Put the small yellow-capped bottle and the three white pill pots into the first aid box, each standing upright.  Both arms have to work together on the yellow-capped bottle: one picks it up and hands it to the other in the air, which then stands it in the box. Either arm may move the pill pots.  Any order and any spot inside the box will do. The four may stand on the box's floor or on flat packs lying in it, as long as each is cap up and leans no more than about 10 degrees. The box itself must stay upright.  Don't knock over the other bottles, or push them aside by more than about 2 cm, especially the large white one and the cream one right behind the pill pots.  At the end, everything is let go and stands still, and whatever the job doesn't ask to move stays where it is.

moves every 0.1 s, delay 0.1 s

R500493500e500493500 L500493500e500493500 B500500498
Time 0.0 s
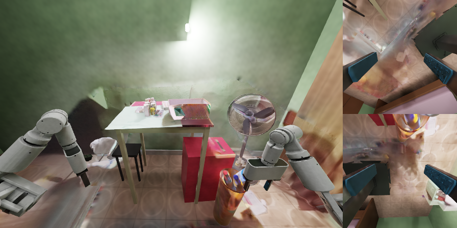C524 R609649341503600500600497501094e637609298 L394628341502600495577495436094e360591307 E500524

R503487499e501486499 L501487498e501487500
R503484499e500482498 L501484498e501483499
R503484499e499480495 L501484498e502482497
R503482499e499478494 L502483498e503481497
R503482499e499479496 L502484498e503482498
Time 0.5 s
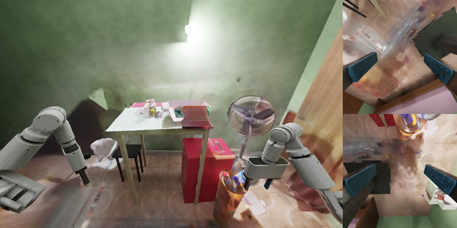C525 R608646341503600501600497502094e637607299 L394625339503600495577495437094e360589306 E500524

R503483500e498479494 L501485498e503483497
R503482499e499478494 L501483498e503481497
R503482498e499479495 L501483498e502481498
R502483499e498480494 L502485498e503482497
R503483499e498478493 L501483498e503480497
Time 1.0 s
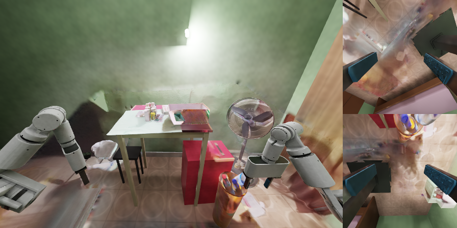C524 R608644345503600501600497501094e637606303 L394623344503600495577495436094e360587310 E500524

R503483499e499479495 L501483498e503481497
R503482499e500479496 L501483498e502482498
R503483499e499480495 L502484498e503482497
R503482499e498479494 L502483498e503481497
R503483499e498479493 L501484498e503482496
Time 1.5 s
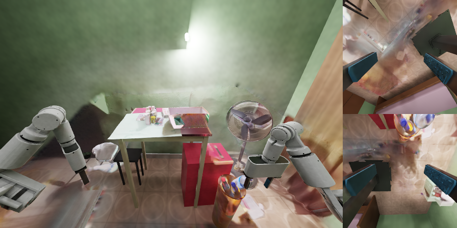C525 R607646339503600501600497501094e636608297 L393626338503600495577495436094e359590305 E500524

R503482499e498477492 L501483498e503480496
R503483499e499478494 L501483498e503481497
R503483499e499479495 L501483498e503481498
R503483499e498480494 L502484498e503482497
R503482499e498478494 L502483498e503481497
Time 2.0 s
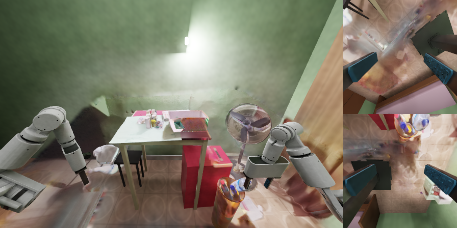C524 R604645341503600501600497501094e633606299 L390624340502600495577495436094e356588307 E500524

R503483499e499479494 L501483498e503481497
R503483499e498479493 L501484498e503482496
R503482499e498478493 L501483498e503480496
R503482499e499478494 L501483498e503481497
R503483499e498479493 L502484499e504482497
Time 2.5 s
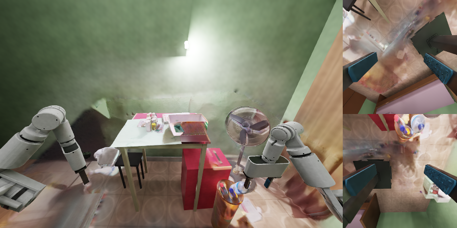C524 R609643342503600501600497501094e638605300 L395623342503600495576495436094e360587309 E500524

R503482499e498478492 L502483498e504481496
R503483499e498478494 L501483498e503481497
R502484499e497479492 L501484498e503482496
R503482499e498477492 L501483498e503480496
R503482499e498478493 L501483498e503481496
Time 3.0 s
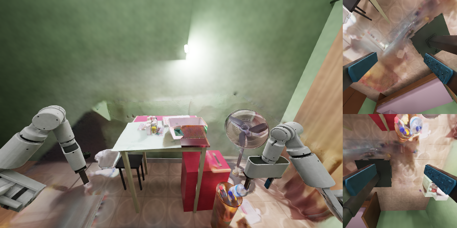C524 R607642341503600500600497501094e636604299 L392621341502600495577495436094e358585307 E500524

R503482499e499479494 L502483498e503481497
R503483499e498479493 L502484498e503482496
R503483499e498478493 L501483498e503481496
R503483499e499479494 L501483498e502481497
R503482499e499479495 L501484498e502482498
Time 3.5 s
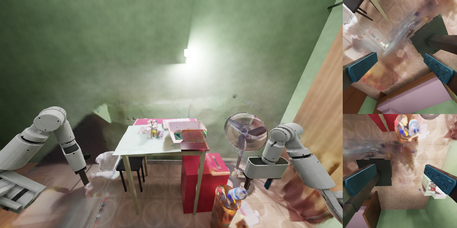C525 R607648343503600501600497501094e636610301 L392627343502600495577495436094e358591309 E500524

R503483499e498480494 L501484498e503483497
R503482498e498478494 L501483498e503481497
R503483499e499479495 L501483498e502481497
R503483499e500479496 L502483498e502481498
R503483499e499480495 L502485497e503483497
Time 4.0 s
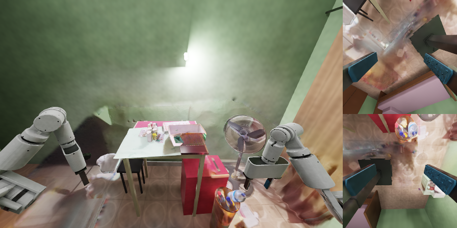C524 R604645345503600501600497502094e633607303 L389624341503600495577495437094e356588307 E500524

R503482499e499479495 L501483498e503481497
R503484500e498480493 L501486498e503483496
R503490499e498486493 L501491498e503489496
R503497499e499493494 L501498498e503496497
R503501499e499497495 L502501498e502499498
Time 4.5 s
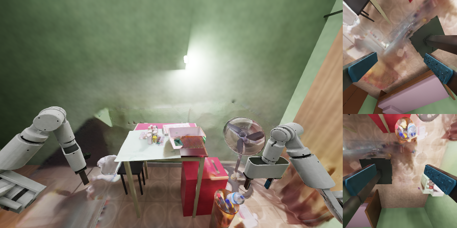C524 R607643341503600501600497501094e636605299 L393622340502600495577495437094e359586306 E500524

R503500499e499497495 L502501498e502499498
R503500499e499497495 L501501498e502499498
R503500499e499497495 L501501498
Re499497495
Re498497496
Re498497496
B505499499
B509498499
B514497499
B517496499
B519496499
B519495498
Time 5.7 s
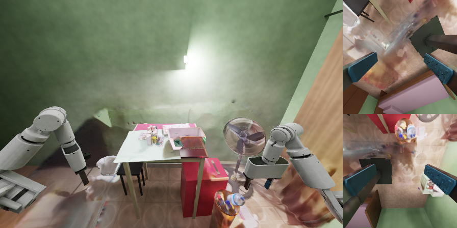C524 R607645342503600501600497501094e636606300 L392624341502600495577495436094e358588307 E500524

B519495498
B519495498
B519495498
B519495498
B519495499
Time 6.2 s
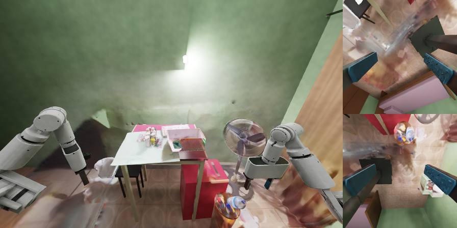C524 R609645340503600501600497501094e637607298 L394624340502600495577495436094e360588306 E500524

B519495499
B519495499
B519496499
B519496498
B518496498
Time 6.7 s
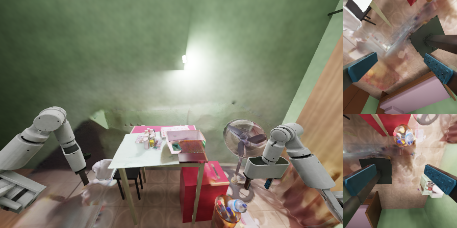C524 R606644339503600500600497500094e634605296 L391623340502600495576495435094e357587307 E500524

B518495498
B518495498
B519495499
B519495499
B519495498
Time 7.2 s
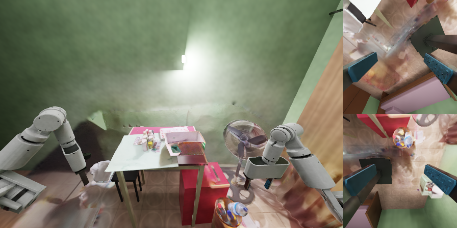C524 R608646341503600500600497500094e636607299 L393625342502600495576495436094e359588309 E500524

B519495498
B519495498
B519495499
B519495499
B519495499
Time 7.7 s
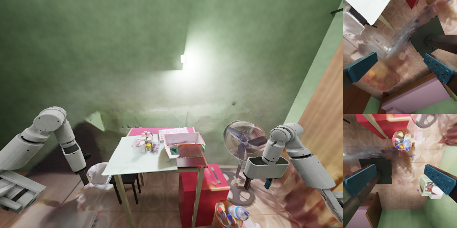C524 R607644338503600500600497500094e635605296 L392623339502600495576495436094e357587306 E500524

B518496498
B518496498
B518496498
B519495498
B519495499
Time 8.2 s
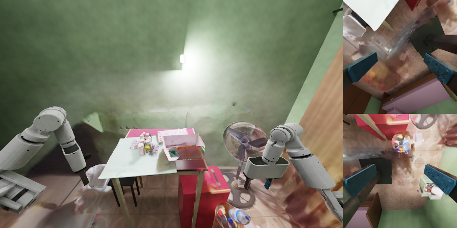C523 R609644342503600501600497502094e638605300 L394623340502600495577495437094e360587307 E500524

B519495499
B519495498
B519495498
B519495498
B519495499
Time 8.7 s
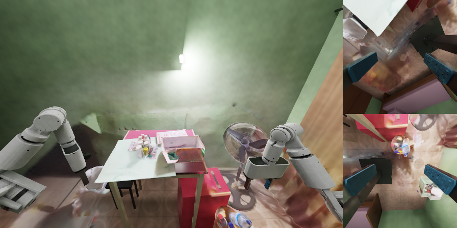C524 R607646340503600501600497500094e635607298 L392625340502600495576495436094e358589307 E500524

B519495499
B519495498
B519495498
B519495498
B518496498
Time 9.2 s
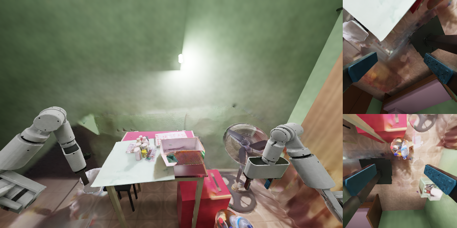C524 R607646341503600501600497502094e636607299 L392625337502600495578495437094e359589303 E500524

B518496499
B518496499
B519495499
B519495498
B519495498
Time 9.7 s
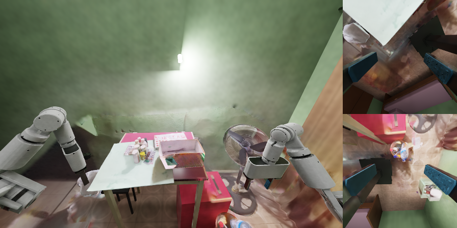C524 R609646341503600501600497502094e638607299 L394624339502600495577495437094e361588305 E500524

B519495498
B519495498
B519495499
B519495499
B519495498
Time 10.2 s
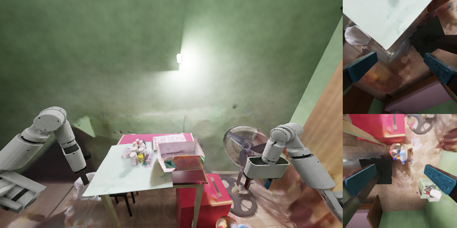C524 R611644344503600501600497501094e639606302 L396623344502600495577495436094e362587310 E500524

B519495498
B519495498
B519495499
B519496499
B518496498
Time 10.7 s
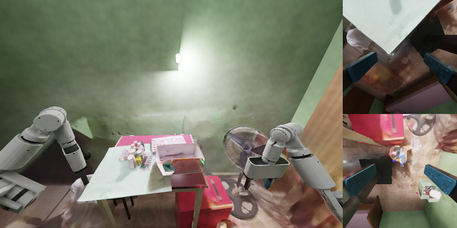C525 R607647339503600501600497502094e636609297 L392626337502600495577495437094e358590303 E500524

B518496498
B518495498
B519495499
B519495499
B519495499
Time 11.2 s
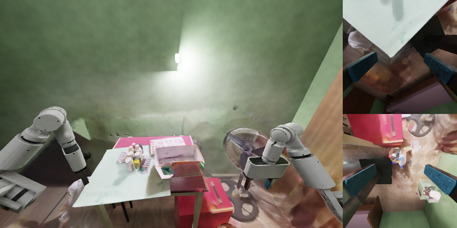C524 R608645342503600501600497501094e637606300 L393624341502600495577495436094e359588308 E500524

B519495498
B519495498
B519495498
B519495498
B519496499
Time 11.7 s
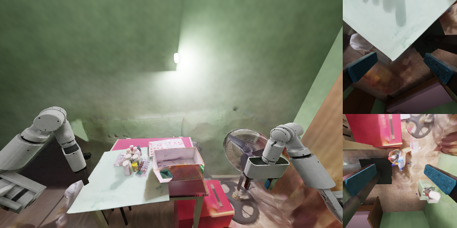C524 R607645340503600501600497500094e636606298 L392624341502600495576495436094e358588308 E500524

B519496499
B519496498
B518495498
B518495498
B514496499
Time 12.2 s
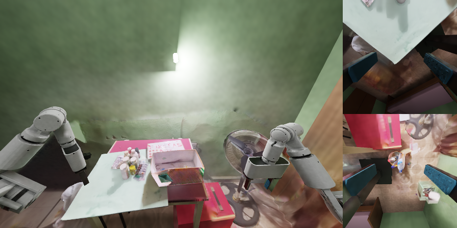C524 R609646341503600501600497501094e638607299 L394625340502600495577495436094e360589306 E500524

B509497499
B505498500
hold
hold
hold
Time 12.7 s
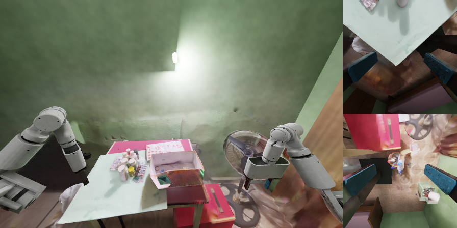C524 R609645338503600501600497501094e637606296 L394624338502600495577495436094e360588305 E500524

hold
R494497503501499500466 L504501506501500499467
R488495507502498501466 L507503511502499499467
R474489515505495502476 L514508524504498498477e498491503
R463484522508492502489e492482515 L520511535506498497490e501490505
R452479529510490503495e488477519 L526515546508497496495
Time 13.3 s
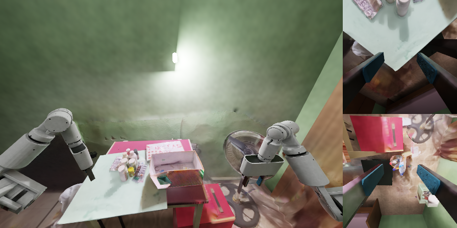C524 R602642342502600506600498506064e633605299 L399627345505600498577495437065e362587306 E500524

R446476533511488504500 L531516554510497495500
R443475534512488504500 L533517556510497495500
R442475533512488503500 L533517555509497495500
R442475533512488503500e472482517 L529514548508497496500
R443475533511488504500e473482515 L525512542508497497500
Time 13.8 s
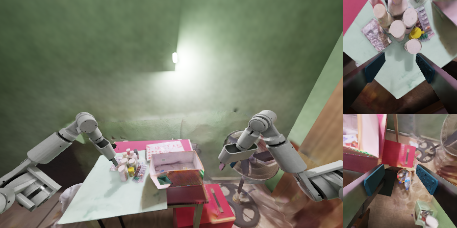C524 R574630359493596525597500526061e621596309 L414636372513598515581499441061e371589310 E500524

R450478530510490504500 L517508528505498498500
R455480526509491503500 L510505517503499498500
R470487517506494501500 L504502508
R481491510504497501500 L501500502
R492496504
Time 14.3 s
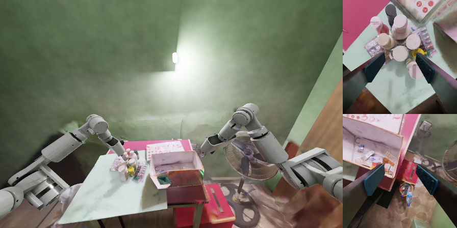C524 R551621372483591538591500541061e610590314 L421639383515596523582500443061e377589312 E500524

R499499502
hold
hold
L502506502
L504513504
L504526504
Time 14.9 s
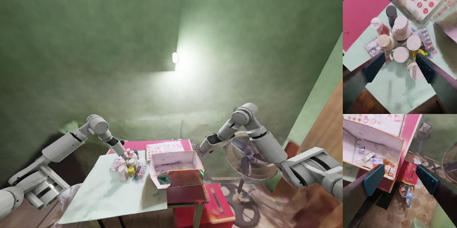C524 R551620373483591539591500541061e609590314 L421640385516596523582501443061e377590312 E500524

L503535503
L501530501
L500521500
L500511499
L500503499
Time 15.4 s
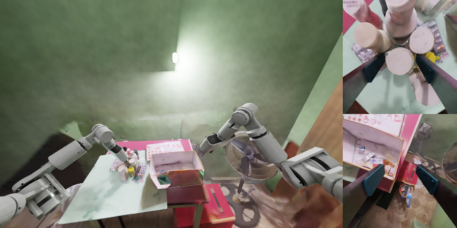C524 R551620373483591539591500541061e609590314 L422654386516596523582500443061e379596310 E500524

hold
hold
L500500500500500500460
L500500499500500500460
L500500499500500500460
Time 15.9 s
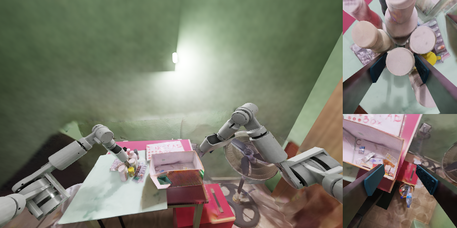C524 R551620373483591539591500541061e609590314 L422654385516596523582500443045e379596310 E500524

L500500500500501500462
L500500500500500500462
L500500500500500500462
hold
hold
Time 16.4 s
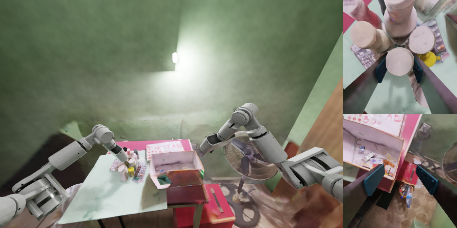C524 R551620373483591539591500541061e609590314 L422654385516596523582500443039e378596310 E500524

L500492499
L498486498
L496470497
L493455497
L495442496
L497436494
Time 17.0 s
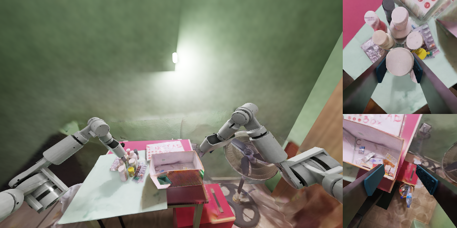C524 R551620373483591539591500541061e609590314 L421640383516596522582500442039e378590312 E500524

L513446494
L528459495
L548477495
L561489496e550496511
L568496496e558499508
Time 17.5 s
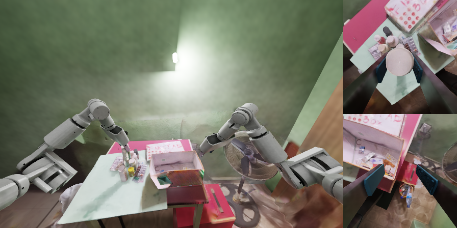C524 R551620373483591539591500541061e609590314 L434619381516596523582500443039e387578318 E500524

L571499495
L571499495
L570499495
L562499496
L554498497
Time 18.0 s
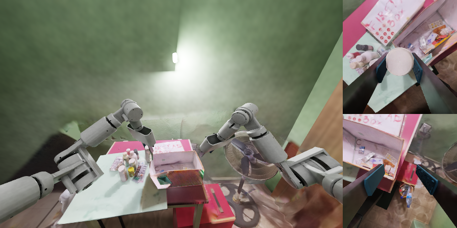C524 R551620373483591539591500541061e609590314 L470619378516596522582500442039e414574320 E500524

L536499497
L523499498
L510500499
L503499500
Le500495501
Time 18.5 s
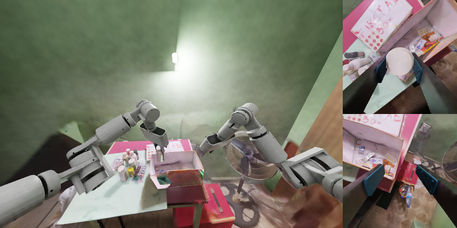C524 R551620373483591539591500541061e609590314 L484619378516596522582500442039e426569318 E500524

hold
hold
hold
hold
hold
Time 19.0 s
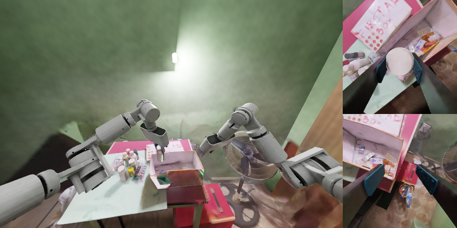C524 R551620373483591539591500541061e609590314 L484619378516596522581500442039e426569318 E500524

L500507500
L501514500
L501531500
L501545500
L501553499
L501555499
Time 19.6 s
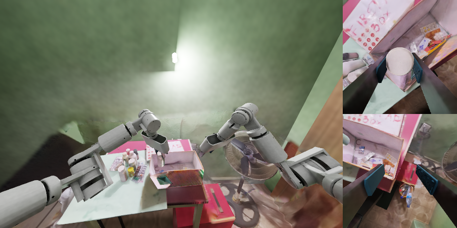C524 R551620373483591539591500541061e609590314 L485633378516596523581500442039e424578317 E500524

L500544499
L500532499
L501521499
L500514500
L500507500500500500514
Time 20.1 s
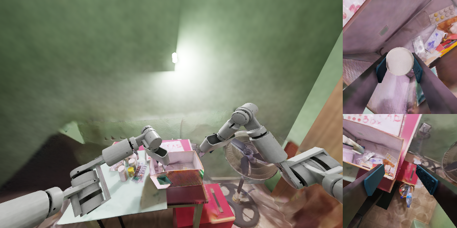C524 R551620373483591539591500541061e609590314 L485652377516596522582500442039e424588315 E500524

L500502500500500500514
L500500500500500501511
hold
hold
hold
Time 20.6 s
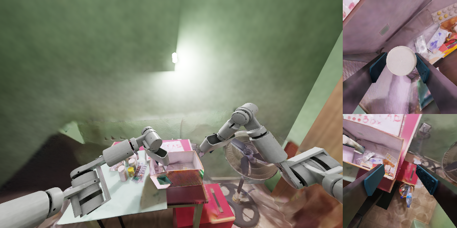C524 R551620373483591539591500541061e609590314 L485653378515596522582501442052e424588315 E500524

hold
L500494500
L500488500
L496473500500501499500
L493461499
L480462498502503498500
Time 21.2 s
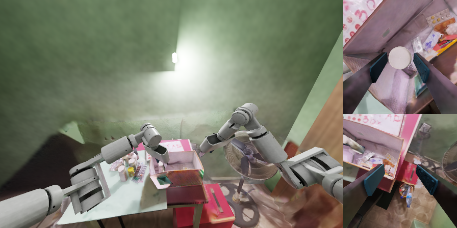C524 R551620373483591539591500541061e609590314 L484645377516596522581500441052e421587315 E500524

L469466496504506496500
L452482495505509495509
L442496492506511493509
L436506491506512493500
L436510491507512493500
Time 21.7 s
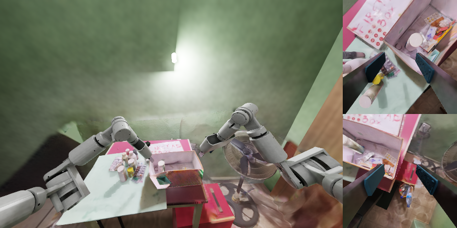C524 R551620373483591539591500541061e609590314 L463633375529592528571499429060e396593314 E500524

L435512491506511492500
L436511490506511492500
L444510492505509494500
L454509493504508495500
L469506495503506496500
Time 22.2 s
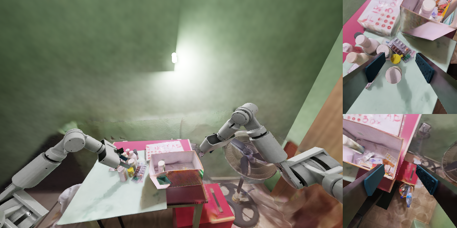C524 R551620373483591539591500541061e609590314 L432638370546583530554500416060e364604298 E500524

L480504496501503497500
L492501498
L498500500
hold
hold
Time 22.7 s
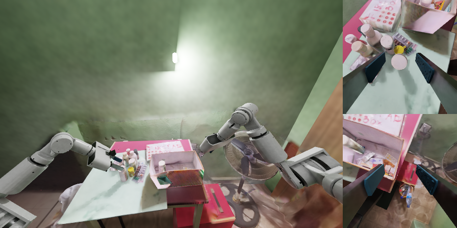C524 R551620373483591539591500541061e609590314 L425639369551581529550500413060e357606292 E500524

hold
L500507500
L500513501501499501500
L499524501
L499533501
L500528500
L501519499
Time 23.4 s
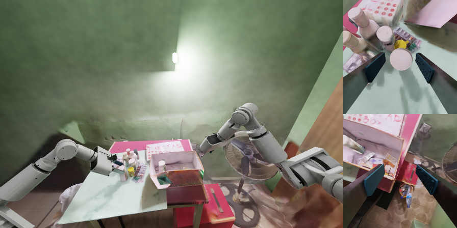C524 R551620373483591539591500541061e609590314 L425650370550581530550501414060e358610289 E500524

L500509500
L500502500
hold
hold
L500501499500500500460
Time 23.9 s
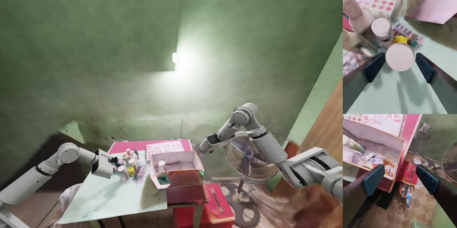C524 R551620373483591539591500541061e609590314 L425653370550581530550501414060e358612288 E500524

L501501499500500500460
L501500500500500500460
L500500500500500500462
L500500500500500500462
L500500500500500500462
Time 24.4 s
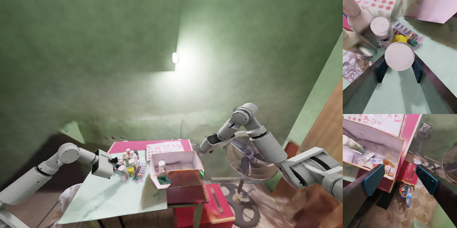C524 R551620373483591539591500541061e609590314 L425653369550581530550501414039e358612288 E500524

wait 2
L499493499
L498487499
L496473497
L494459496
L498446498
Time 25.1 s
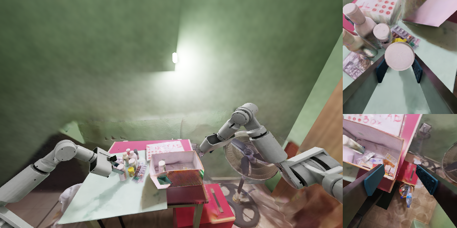C524 R551620373483591539591500541061e609590314 L424646368550581529550500414039e357609290 E500524

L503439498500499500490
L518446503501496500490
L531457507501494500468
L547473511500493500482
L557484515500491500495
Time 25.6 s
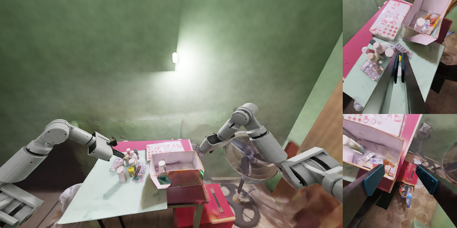C525 R552617375483591539591500541061e610587315 L434617372548581533557500418002e362594303 E500524

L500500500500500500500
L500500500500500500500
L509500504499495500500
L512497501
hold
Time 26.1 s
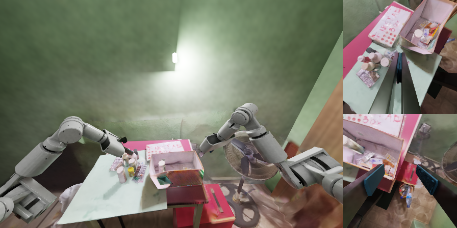C525 R552617375483590539591500541061e610587315 L444615374547581535561500421000e370593308 E500524

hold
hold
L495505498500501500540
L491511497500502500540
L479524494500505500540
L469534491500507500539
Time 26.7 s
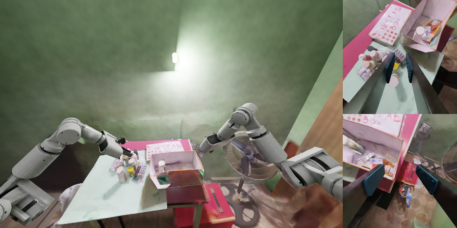C525 R552617375483590539591500541061e610587315 L441618374547581535559501419028e367595306 E500524

L465539490499506500526
L466539489499506500513
L475528492500504500500
L485517495500502500500
L493508498
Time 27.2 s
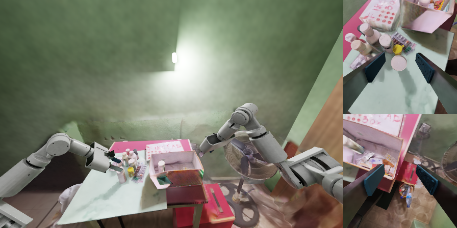C525 R552617375483590539591500541061e610587315 L425636369550581529550501413060e356602294 E500524

L498502500
hold
hold
L500506501
L501512502
L502523501
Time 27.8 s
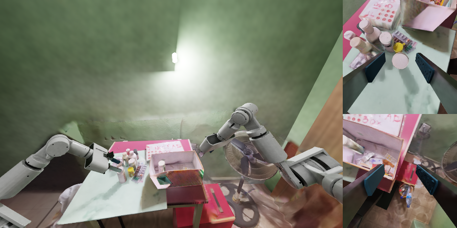C525 R552617375483590539591500541061e610587315 L424638369550581530549501413060e356603292 E500524

L502532501
L501527500
L500519500
L500509500
L500502500
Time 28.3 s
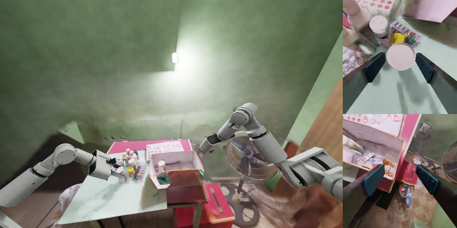C525 R552617375483590539591500541061e610587315 L424650370550581530550501413060e357609289 E500524

hold
hold
L501501499500500500460
L502501497500500500460
L502500498500500500460
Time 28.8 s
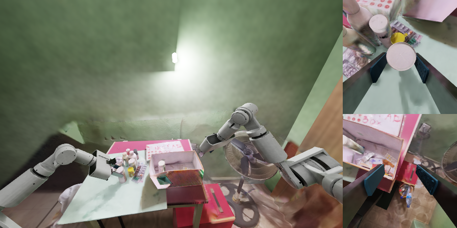C525 R552617375483590539591500541061e610587315 L425650370550581530550501413044e357609289 E500524

L501500500500500500463
L500500500500500500463
L500500500500500500463
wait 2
L500492499
L500486498
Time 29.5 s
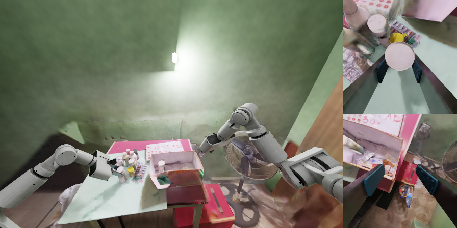C525 R552617375483590539591500541061e610587315 L425650369550581530550501413038e357608289 E500524

L502470495
L503455494
L514444497500498500490
L524439499500496500490
L540447506501494500490
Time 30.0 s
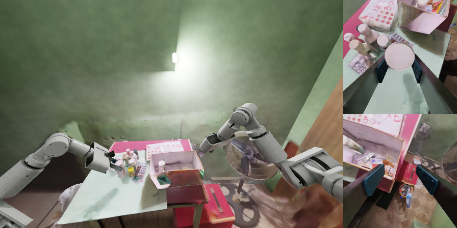C525 R552617375483590539591500541061e610587315 L429630367549582530552500415038e359602296 E500524

L551458511501492500490
L560474516501491500490
L564485521501490500490
L566493521501490500490
L566497522501490500490
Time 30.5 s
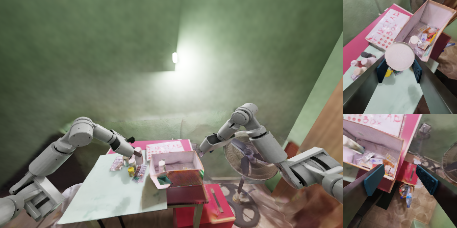C525 R552617375483590539591500541061e610587315 L458615374544581538566500425038e382593313 E500524

L566498522501490500490
L566498522501490500490
L566497522501490500490
L566497521500489500490
L559497518500491500490
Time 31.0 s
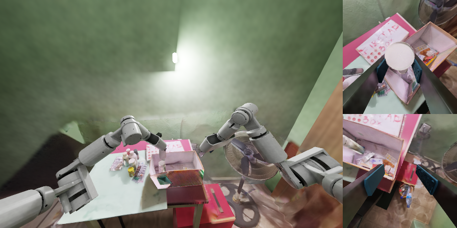C525 R552617375483590539591500541061e610587315 L492616386535581546580500440038e413586319 E500524

L551497516501492500490
L535498511501495500490
L523497505501497500490
L510499502
L502499502
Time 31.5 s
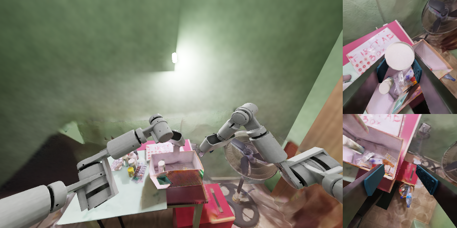C525 R552617375483590539591500541061e610587315 L511615392529581551586500450038e434575317 E500524

hold
hold
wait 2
L502508499
L503515498
L502532499
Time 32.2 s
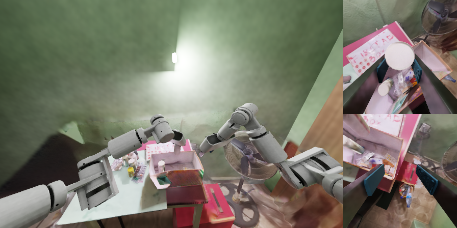C525 R552617375483590539591500541061e610587315 L512616393529581551586500450038e435576316 E500524

L501547500
L501555499
L500557499
L499545499
L499533499
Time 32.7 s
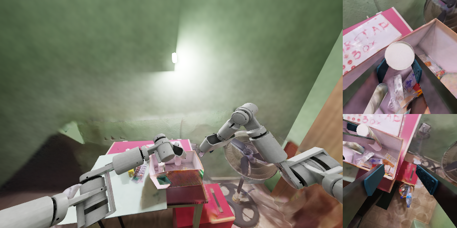C525 R552617375483590539591500541061e610587315 L513641392530581551586500450038e434588313 E500524

L499522500
L501514499
L500507500499501500515
L500502501499501500515
L500500500500500500512e503505496
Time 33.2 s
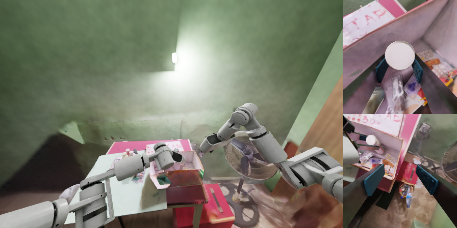C525 R552617375483590539591500541061e610587315 L513650392530581550586500449045e434592311 E500524

Le503506495
hold
hold
hold
hold
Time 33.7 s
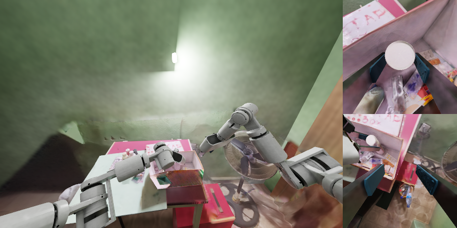C525 R552617375483590539591500541061e610587315 L513650392530581551586500449052e435593311 E500524

hold
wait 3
L500493500
L500487500
L496473501500499500500
L492460501500498500500
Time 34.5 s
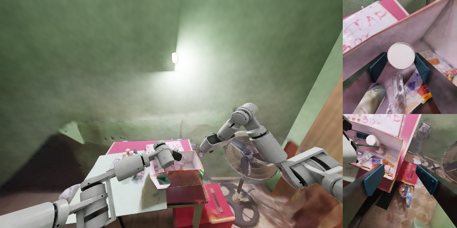C525 R552617375483590539591500541061e610587315 L512646392529581550586500449052e434592311 E500524

L476464503499494500509
L460474505497490500509
L444483506496486501500
L435487507496484501500
L431488507496483501500
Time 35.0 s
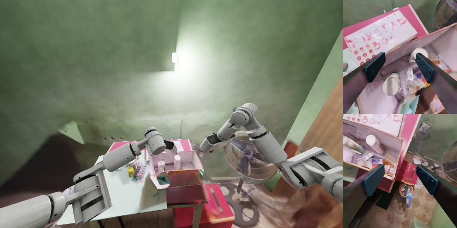C525 R552617375483590539591500541061e610587315 L494632393521584551593499464060e426589315 E500524

L432489507496483501500e466494509
L432495503496483501500e465497507
L430500500496483501500
L433511495496483501500
L436521490496484501500
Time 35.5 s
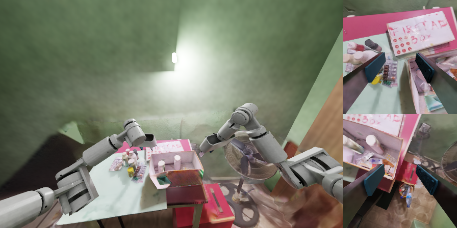C525 R552617375483590539591500541061e610587315 L458628395504587549600498496060e409590318 E500524

L447526486496487501500
L456527486497489501500
L471519490498493501500
L482512493499496500500
L492505497
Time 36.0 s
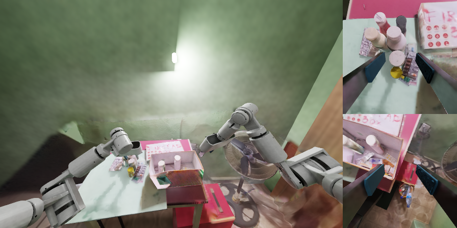C525 R552617375483590539591500541061e610587315 L435640389493590543599500515060e397599313 E500524

L497502500
hold
hold
L500506500
L500513501
L499524501
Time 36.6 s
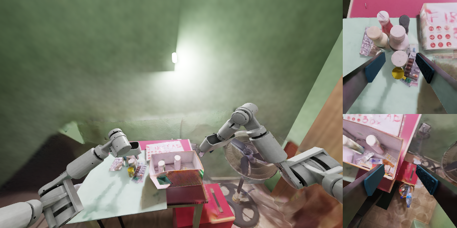C525 R552617375483590539591500541061e610587315 L435642389494590544599499516060e396601312 E500524

L499532501
L500527500
L500519500
L500509500
L500502500
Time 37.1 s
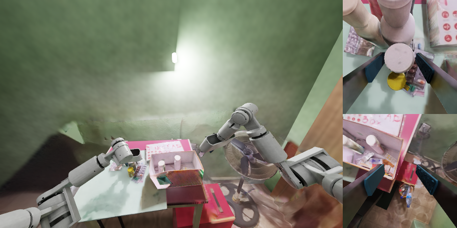C525 R552617375483590539591500541061e610587315 L434654389494590543599499516060e396606309 E500524

hold
hold
L500501500500499501460
L500501500500499501460
L500500500500500500460
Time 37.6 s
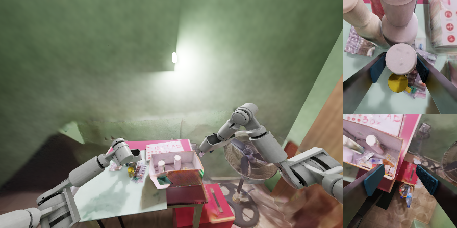C525 R552617375483590539591500541061e610587315 L434655390492590543599500517045e396606309 E500524

L500500500500500500461
L500500500500500500461
L500500500500500500461
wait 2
L501493500
L500486500
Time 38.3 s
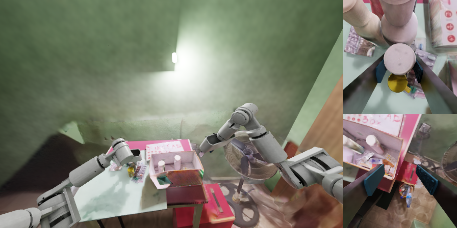C525 R552617375483590539591500541061e610587315 L434655389492590543599500517040e396605310 E500524

L501470500
L504457501500501500490
L515446502500506500490
L524440501500510500490
L540447501500516500490
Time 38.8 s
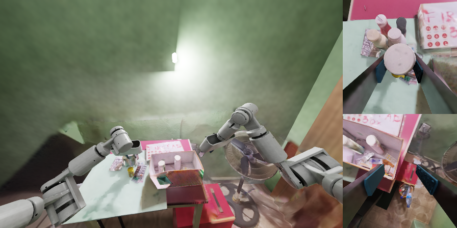C525 R552617375483590539591500541061e610587315 L438635389494590543599501512040e399596315 E500524

L552458500500521500490
L561473500501525499490
L566484500500527499490
L568493499500527500490
L569497499500527500490
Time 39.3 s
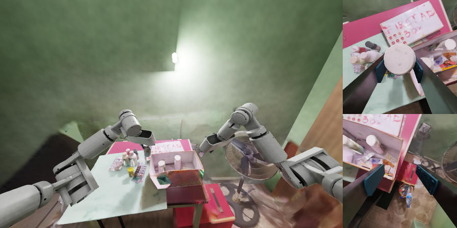C525 R552617375483590539591500541061e610587315 L467620390513590541595501469040e411581320 E500524

L560499500500524499490
L552498499500520499490
L535499499500513500490
L522498500500508500490
L510499500500504500490
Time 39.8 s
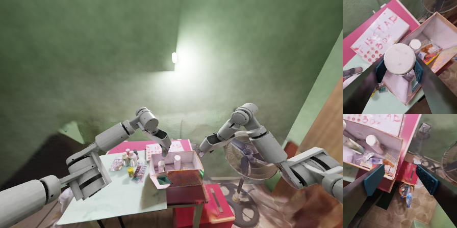C525 R552617375483590539591500541061e610587315 L493620389527590534578500437040e424573320 E500524

L503499500
hold
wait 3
L501507500
L503515499
L503532500
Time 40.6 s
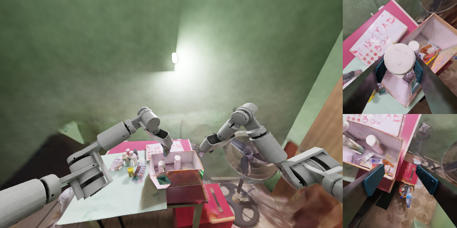C525 R552617375483590539591500541061e610587315 L495620389528590534576501435040e425573320 E500524

L501547500
L500555499
L499557499
L499545499
L500533499
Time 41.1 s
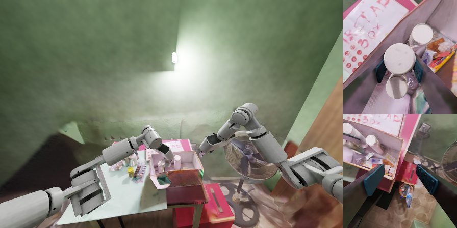C525 R552617375483590539591500541061e610587315 L496645389528590533576500435040e425586317 E500524

L500521500
L500514500
L500507500500500499514
L500503500500500499513
L500501500500500500510
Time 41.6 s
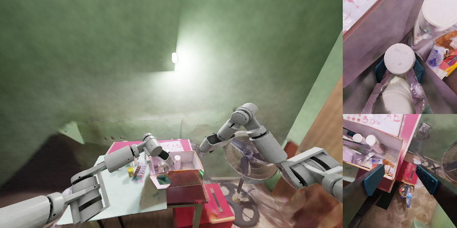C525 R552617375483590539591500541061e610587315 L496654389528590533576500435047e425590315 E500524

hold
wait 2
L500493500
L500485500
L498468500
L496453500501500499500
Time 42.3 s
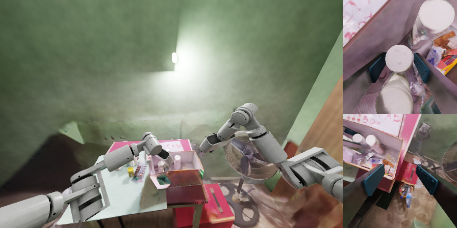C525 R552617375483590539591500541061e610587315 L496650389528590533576500435052e423590316 E500524

L484452498503504496500
L472457496504507493500
L452476493506510490500
L440491490509513486500
L431505488509514485500
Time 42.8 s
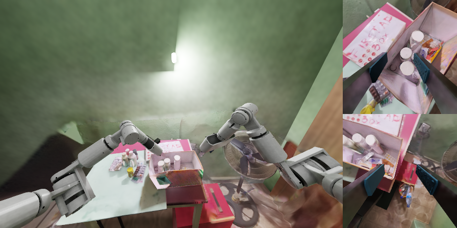C525 R552617375483590539591500541061e610587315 L478629386547580536564497423052e398594313 E500524

L431509487510514484500
L431512487509514483500
L431512487509515483500e435512454
L433515487508514484500
L435520488508513484500
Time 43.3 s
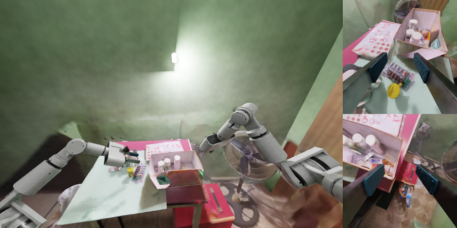C525 R552617375483590539591500541061e610587316 L446634380576557532539499408052e364607295 E500524

L451528490506510487500
L466534492503507490500
L483528495501504495500
L495519498
L500508500
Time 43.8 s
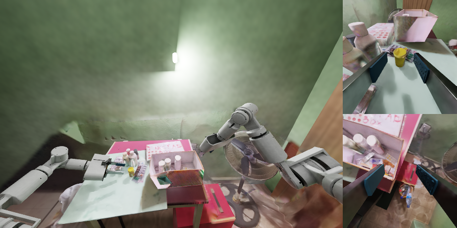C525 R552617375483590539591500541061e610587315 L426649376588542523526500403052e360609290 E500524

L500502500
hold
hold
L503504501
L505509501
L511518503
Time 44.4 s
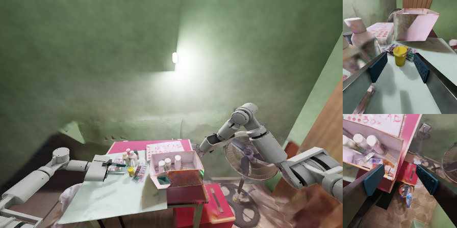C525 R552617375483590539591500541061e610587315 L427652376588542523525500403052e361610291 E500524

L515525504
L520524505
L522519506
L518511505
L512506503
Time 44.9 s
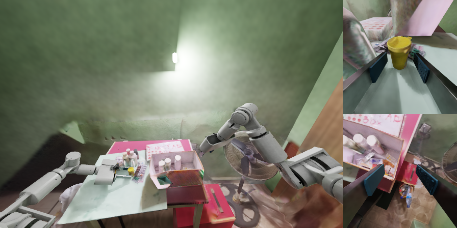C525 R552617375483590539591500541061e610587315 L436662378588542523525500403052e369612294 E500524

L505502502
hold
hold
hold
hold
L500501501500500499460
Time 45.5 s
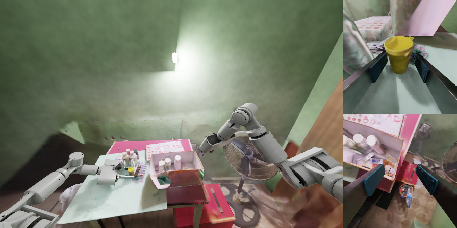C525 R552617375483590539591500541061e610587315 L438663379588541523526500403052e371612295 E500524

L500501501500500499460
L500500501500500500460
L500500500500500500469
L500500500500500500470
L500500500500500500470
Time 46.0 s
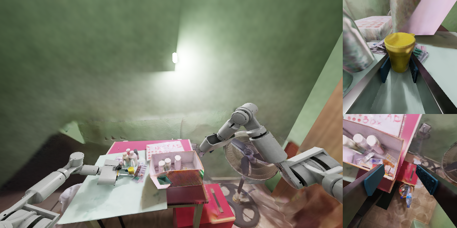C525 R552617375483590539591500541061e610587315 L438664379588541523525500403031e371612295 E500524

hold
hold
L500493499
L500486498500500502490
L502471496499500504490
L503459494499500506490
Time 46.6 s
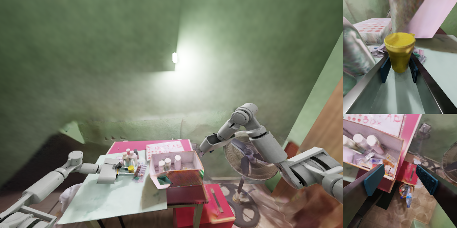C525 R552617375483590539591500541061e610587316 L439659378587543523526500403031e369612294 E500524

R494498499499500501500 L512449490499501508490
R488496498498501503500 L521443488498501510490
R472492495496502506500 L534448488498501511490
R461489493495503508500 L544455488499500511490
R448485491494504510500 L555467487499501510490
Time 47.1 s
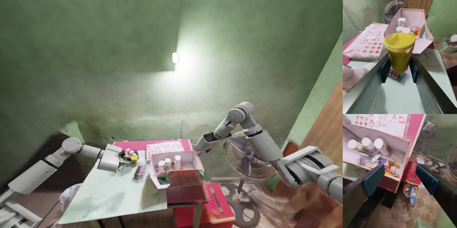C525 R544615374478591536592507539061e604585316 L450633373579558521526499404031e363605296 E500524

R440483491493505512500 L561476488499501510490
R436482490493505513500 L565484489499501509490
R437482489493505513500 L566489490500501508490e553489528
R445484490493504511500 L559493490500501507490e552490523
R454486492494503509500 L552494491499501506490
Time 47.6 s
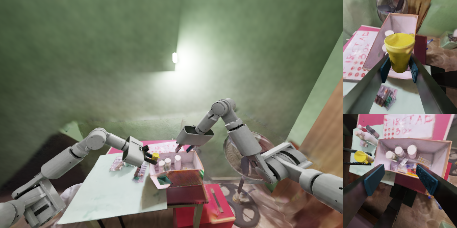C525 R514607368461588527591531527061e585581317 L482623367569570518526500403031e381597311 E500524

R469491495496502506500 L535495494499501504490
R480494497498501504500 L522496497500501502490
R491497499 L509499499
R498500500 L503499499
hold
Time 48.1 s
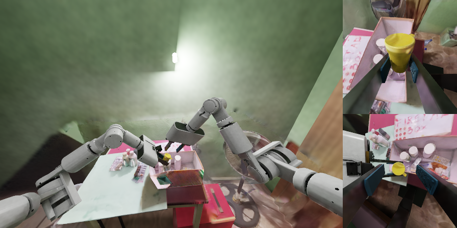C525 R502603367455586523589540523061e577579315 L495622365565574517525500403031e394593316 E500524

hold
R497504500
R493509500
R490518499
R487524498
R490521498
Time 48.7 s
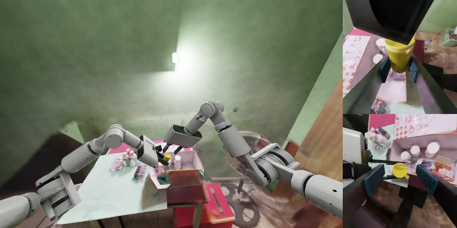C525 R498608367455586524588540523061e576581314 L495622365565574517525500403031e394593316 E500524

R493515498e505506499
R496508499500500500460e507501502
R499503500500500500460
R500501500500500500460
R500500500500500500463
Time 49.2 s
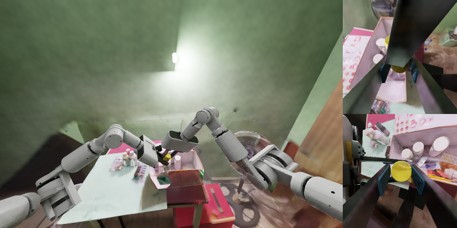C525 R496614366455586523589540523035e576583314 L495622365565574517525500403031e394593316 E500524

R500500500500500500469
R500500500500500500469
R500500500500500500470
hold
L499499500500500500526
L499499500500500500526
L500500500500500501521
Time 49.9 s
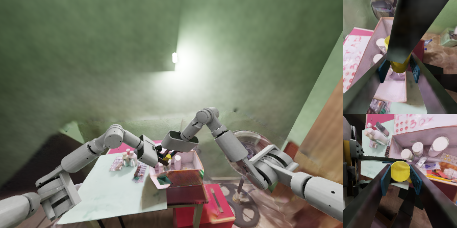C525 R496614366455586524589540523032e576583314 L495622365565574517525500403041e394593316 E500524

L500500500500500501508
L495494499
L490489497
R506500504501501498490 L478479495
R512501507501501497490e509491505 L468472493
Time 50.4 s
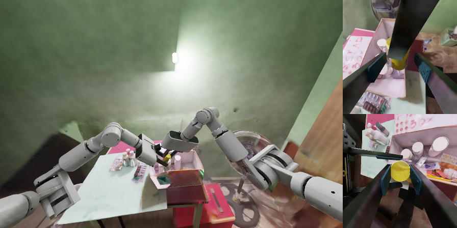C525 R496614366455586524589540523032e577583314 L493619364565574517525500403055e391592316 E500524

R525503515502502492490e512484508 L455484494500497501500
R538505524503503488490 L446499494500495502500
R548506531503503484490 L445509495499494503500
R555507534504504482490 L448512495499494502500
R551505532504504483490 L463510497499496502500
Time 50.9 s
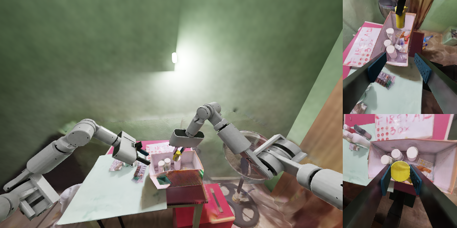C525 R513617377474592529596520520032e581575317 L468614361562575521531501405055e374591312 E500524

R544505527503503485490 L477507498
R529503518502502491490 L490503498
R518501511502501495490 L497501500
R508501505
R503500502
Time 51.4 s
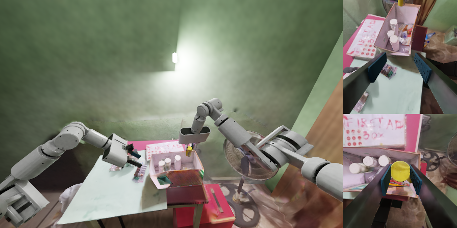C525 R530619387493594534599501517032e583569318 L459616360560577522534501406055e367592308 E500524

hold
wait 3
R502504501
R504509502
R504523502499500499490
R504534502
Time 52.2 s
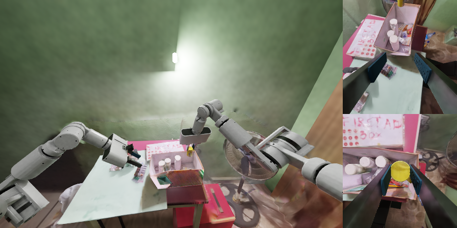C525 R532622388494594534599500517032e584571318 L460616360560577522534501406055e367592308 E500524

R502543500
R501548500
R500547499
R500543499
R500531500
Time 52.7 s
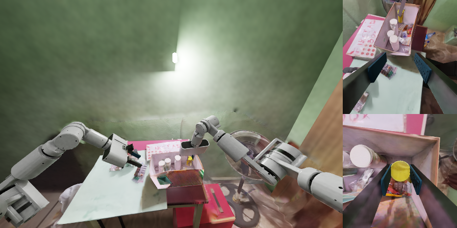C525 R532645389494594533598500517032e585582316 L460616360560577522534501406055e367592308 E500524

R500521499
R500514499
R500510500
R500506500500501500522
R500502500500501500522
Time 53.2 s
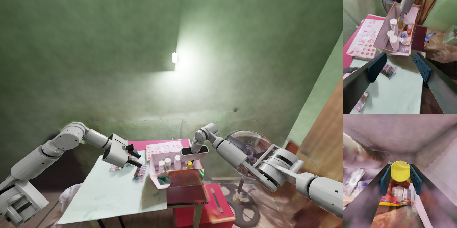C525 R533654389494594533599500516033e585587314 L460616360560577522534501406055e367592308 E500524

R500501500500500500517
hold
hold
hold
R500493500
R500487500
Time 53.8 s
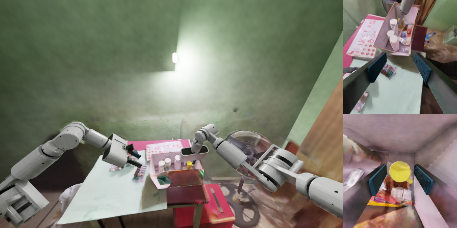C525 R533654389495594533599500516052e585586314 L460616360560577522534501406055e367592308 E500524

R500472500
R500459500
R500446501
R501438500
R509446492
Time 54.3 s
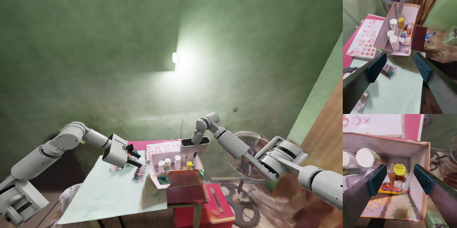C525 R533635388495594533599499516052e586579317 L460616360560577522534501406055e367592308 E500524

R518457484
R527474477
R531486473
R525494480
R516498488
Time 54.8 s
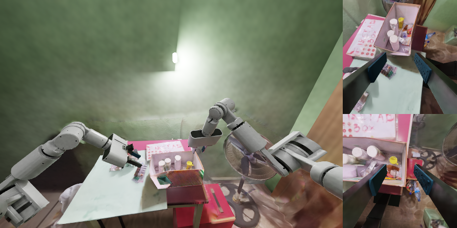C525 R544618378495594534599500516052e596575319 L460616360560577522534501406055e367592308 E500524

R507499494
R502500498
hold
hold
hold
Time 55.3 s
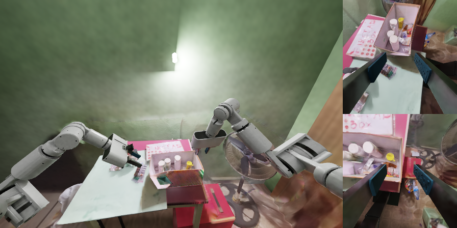C525 R546618376495594534599500516052e600577319 L460616360560577522534501406055e367592308 E500524

hold
hold
hold
hold
hold
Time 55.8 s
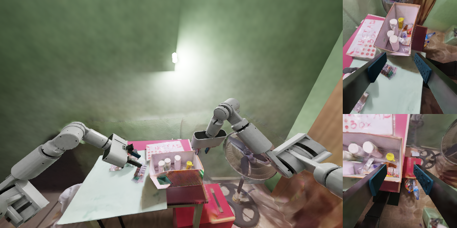C525 R546618376495594534599500516052e600577319 L460616360560577522534501406055e367592308 E500524

hold
hold
hold
hold
hold
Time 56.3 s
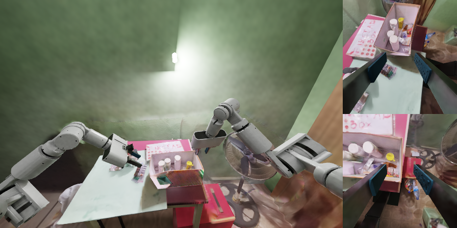C525 R546618376495594534599500516052e600577319 L460616360560577522534501406055e367592308 E500524

done
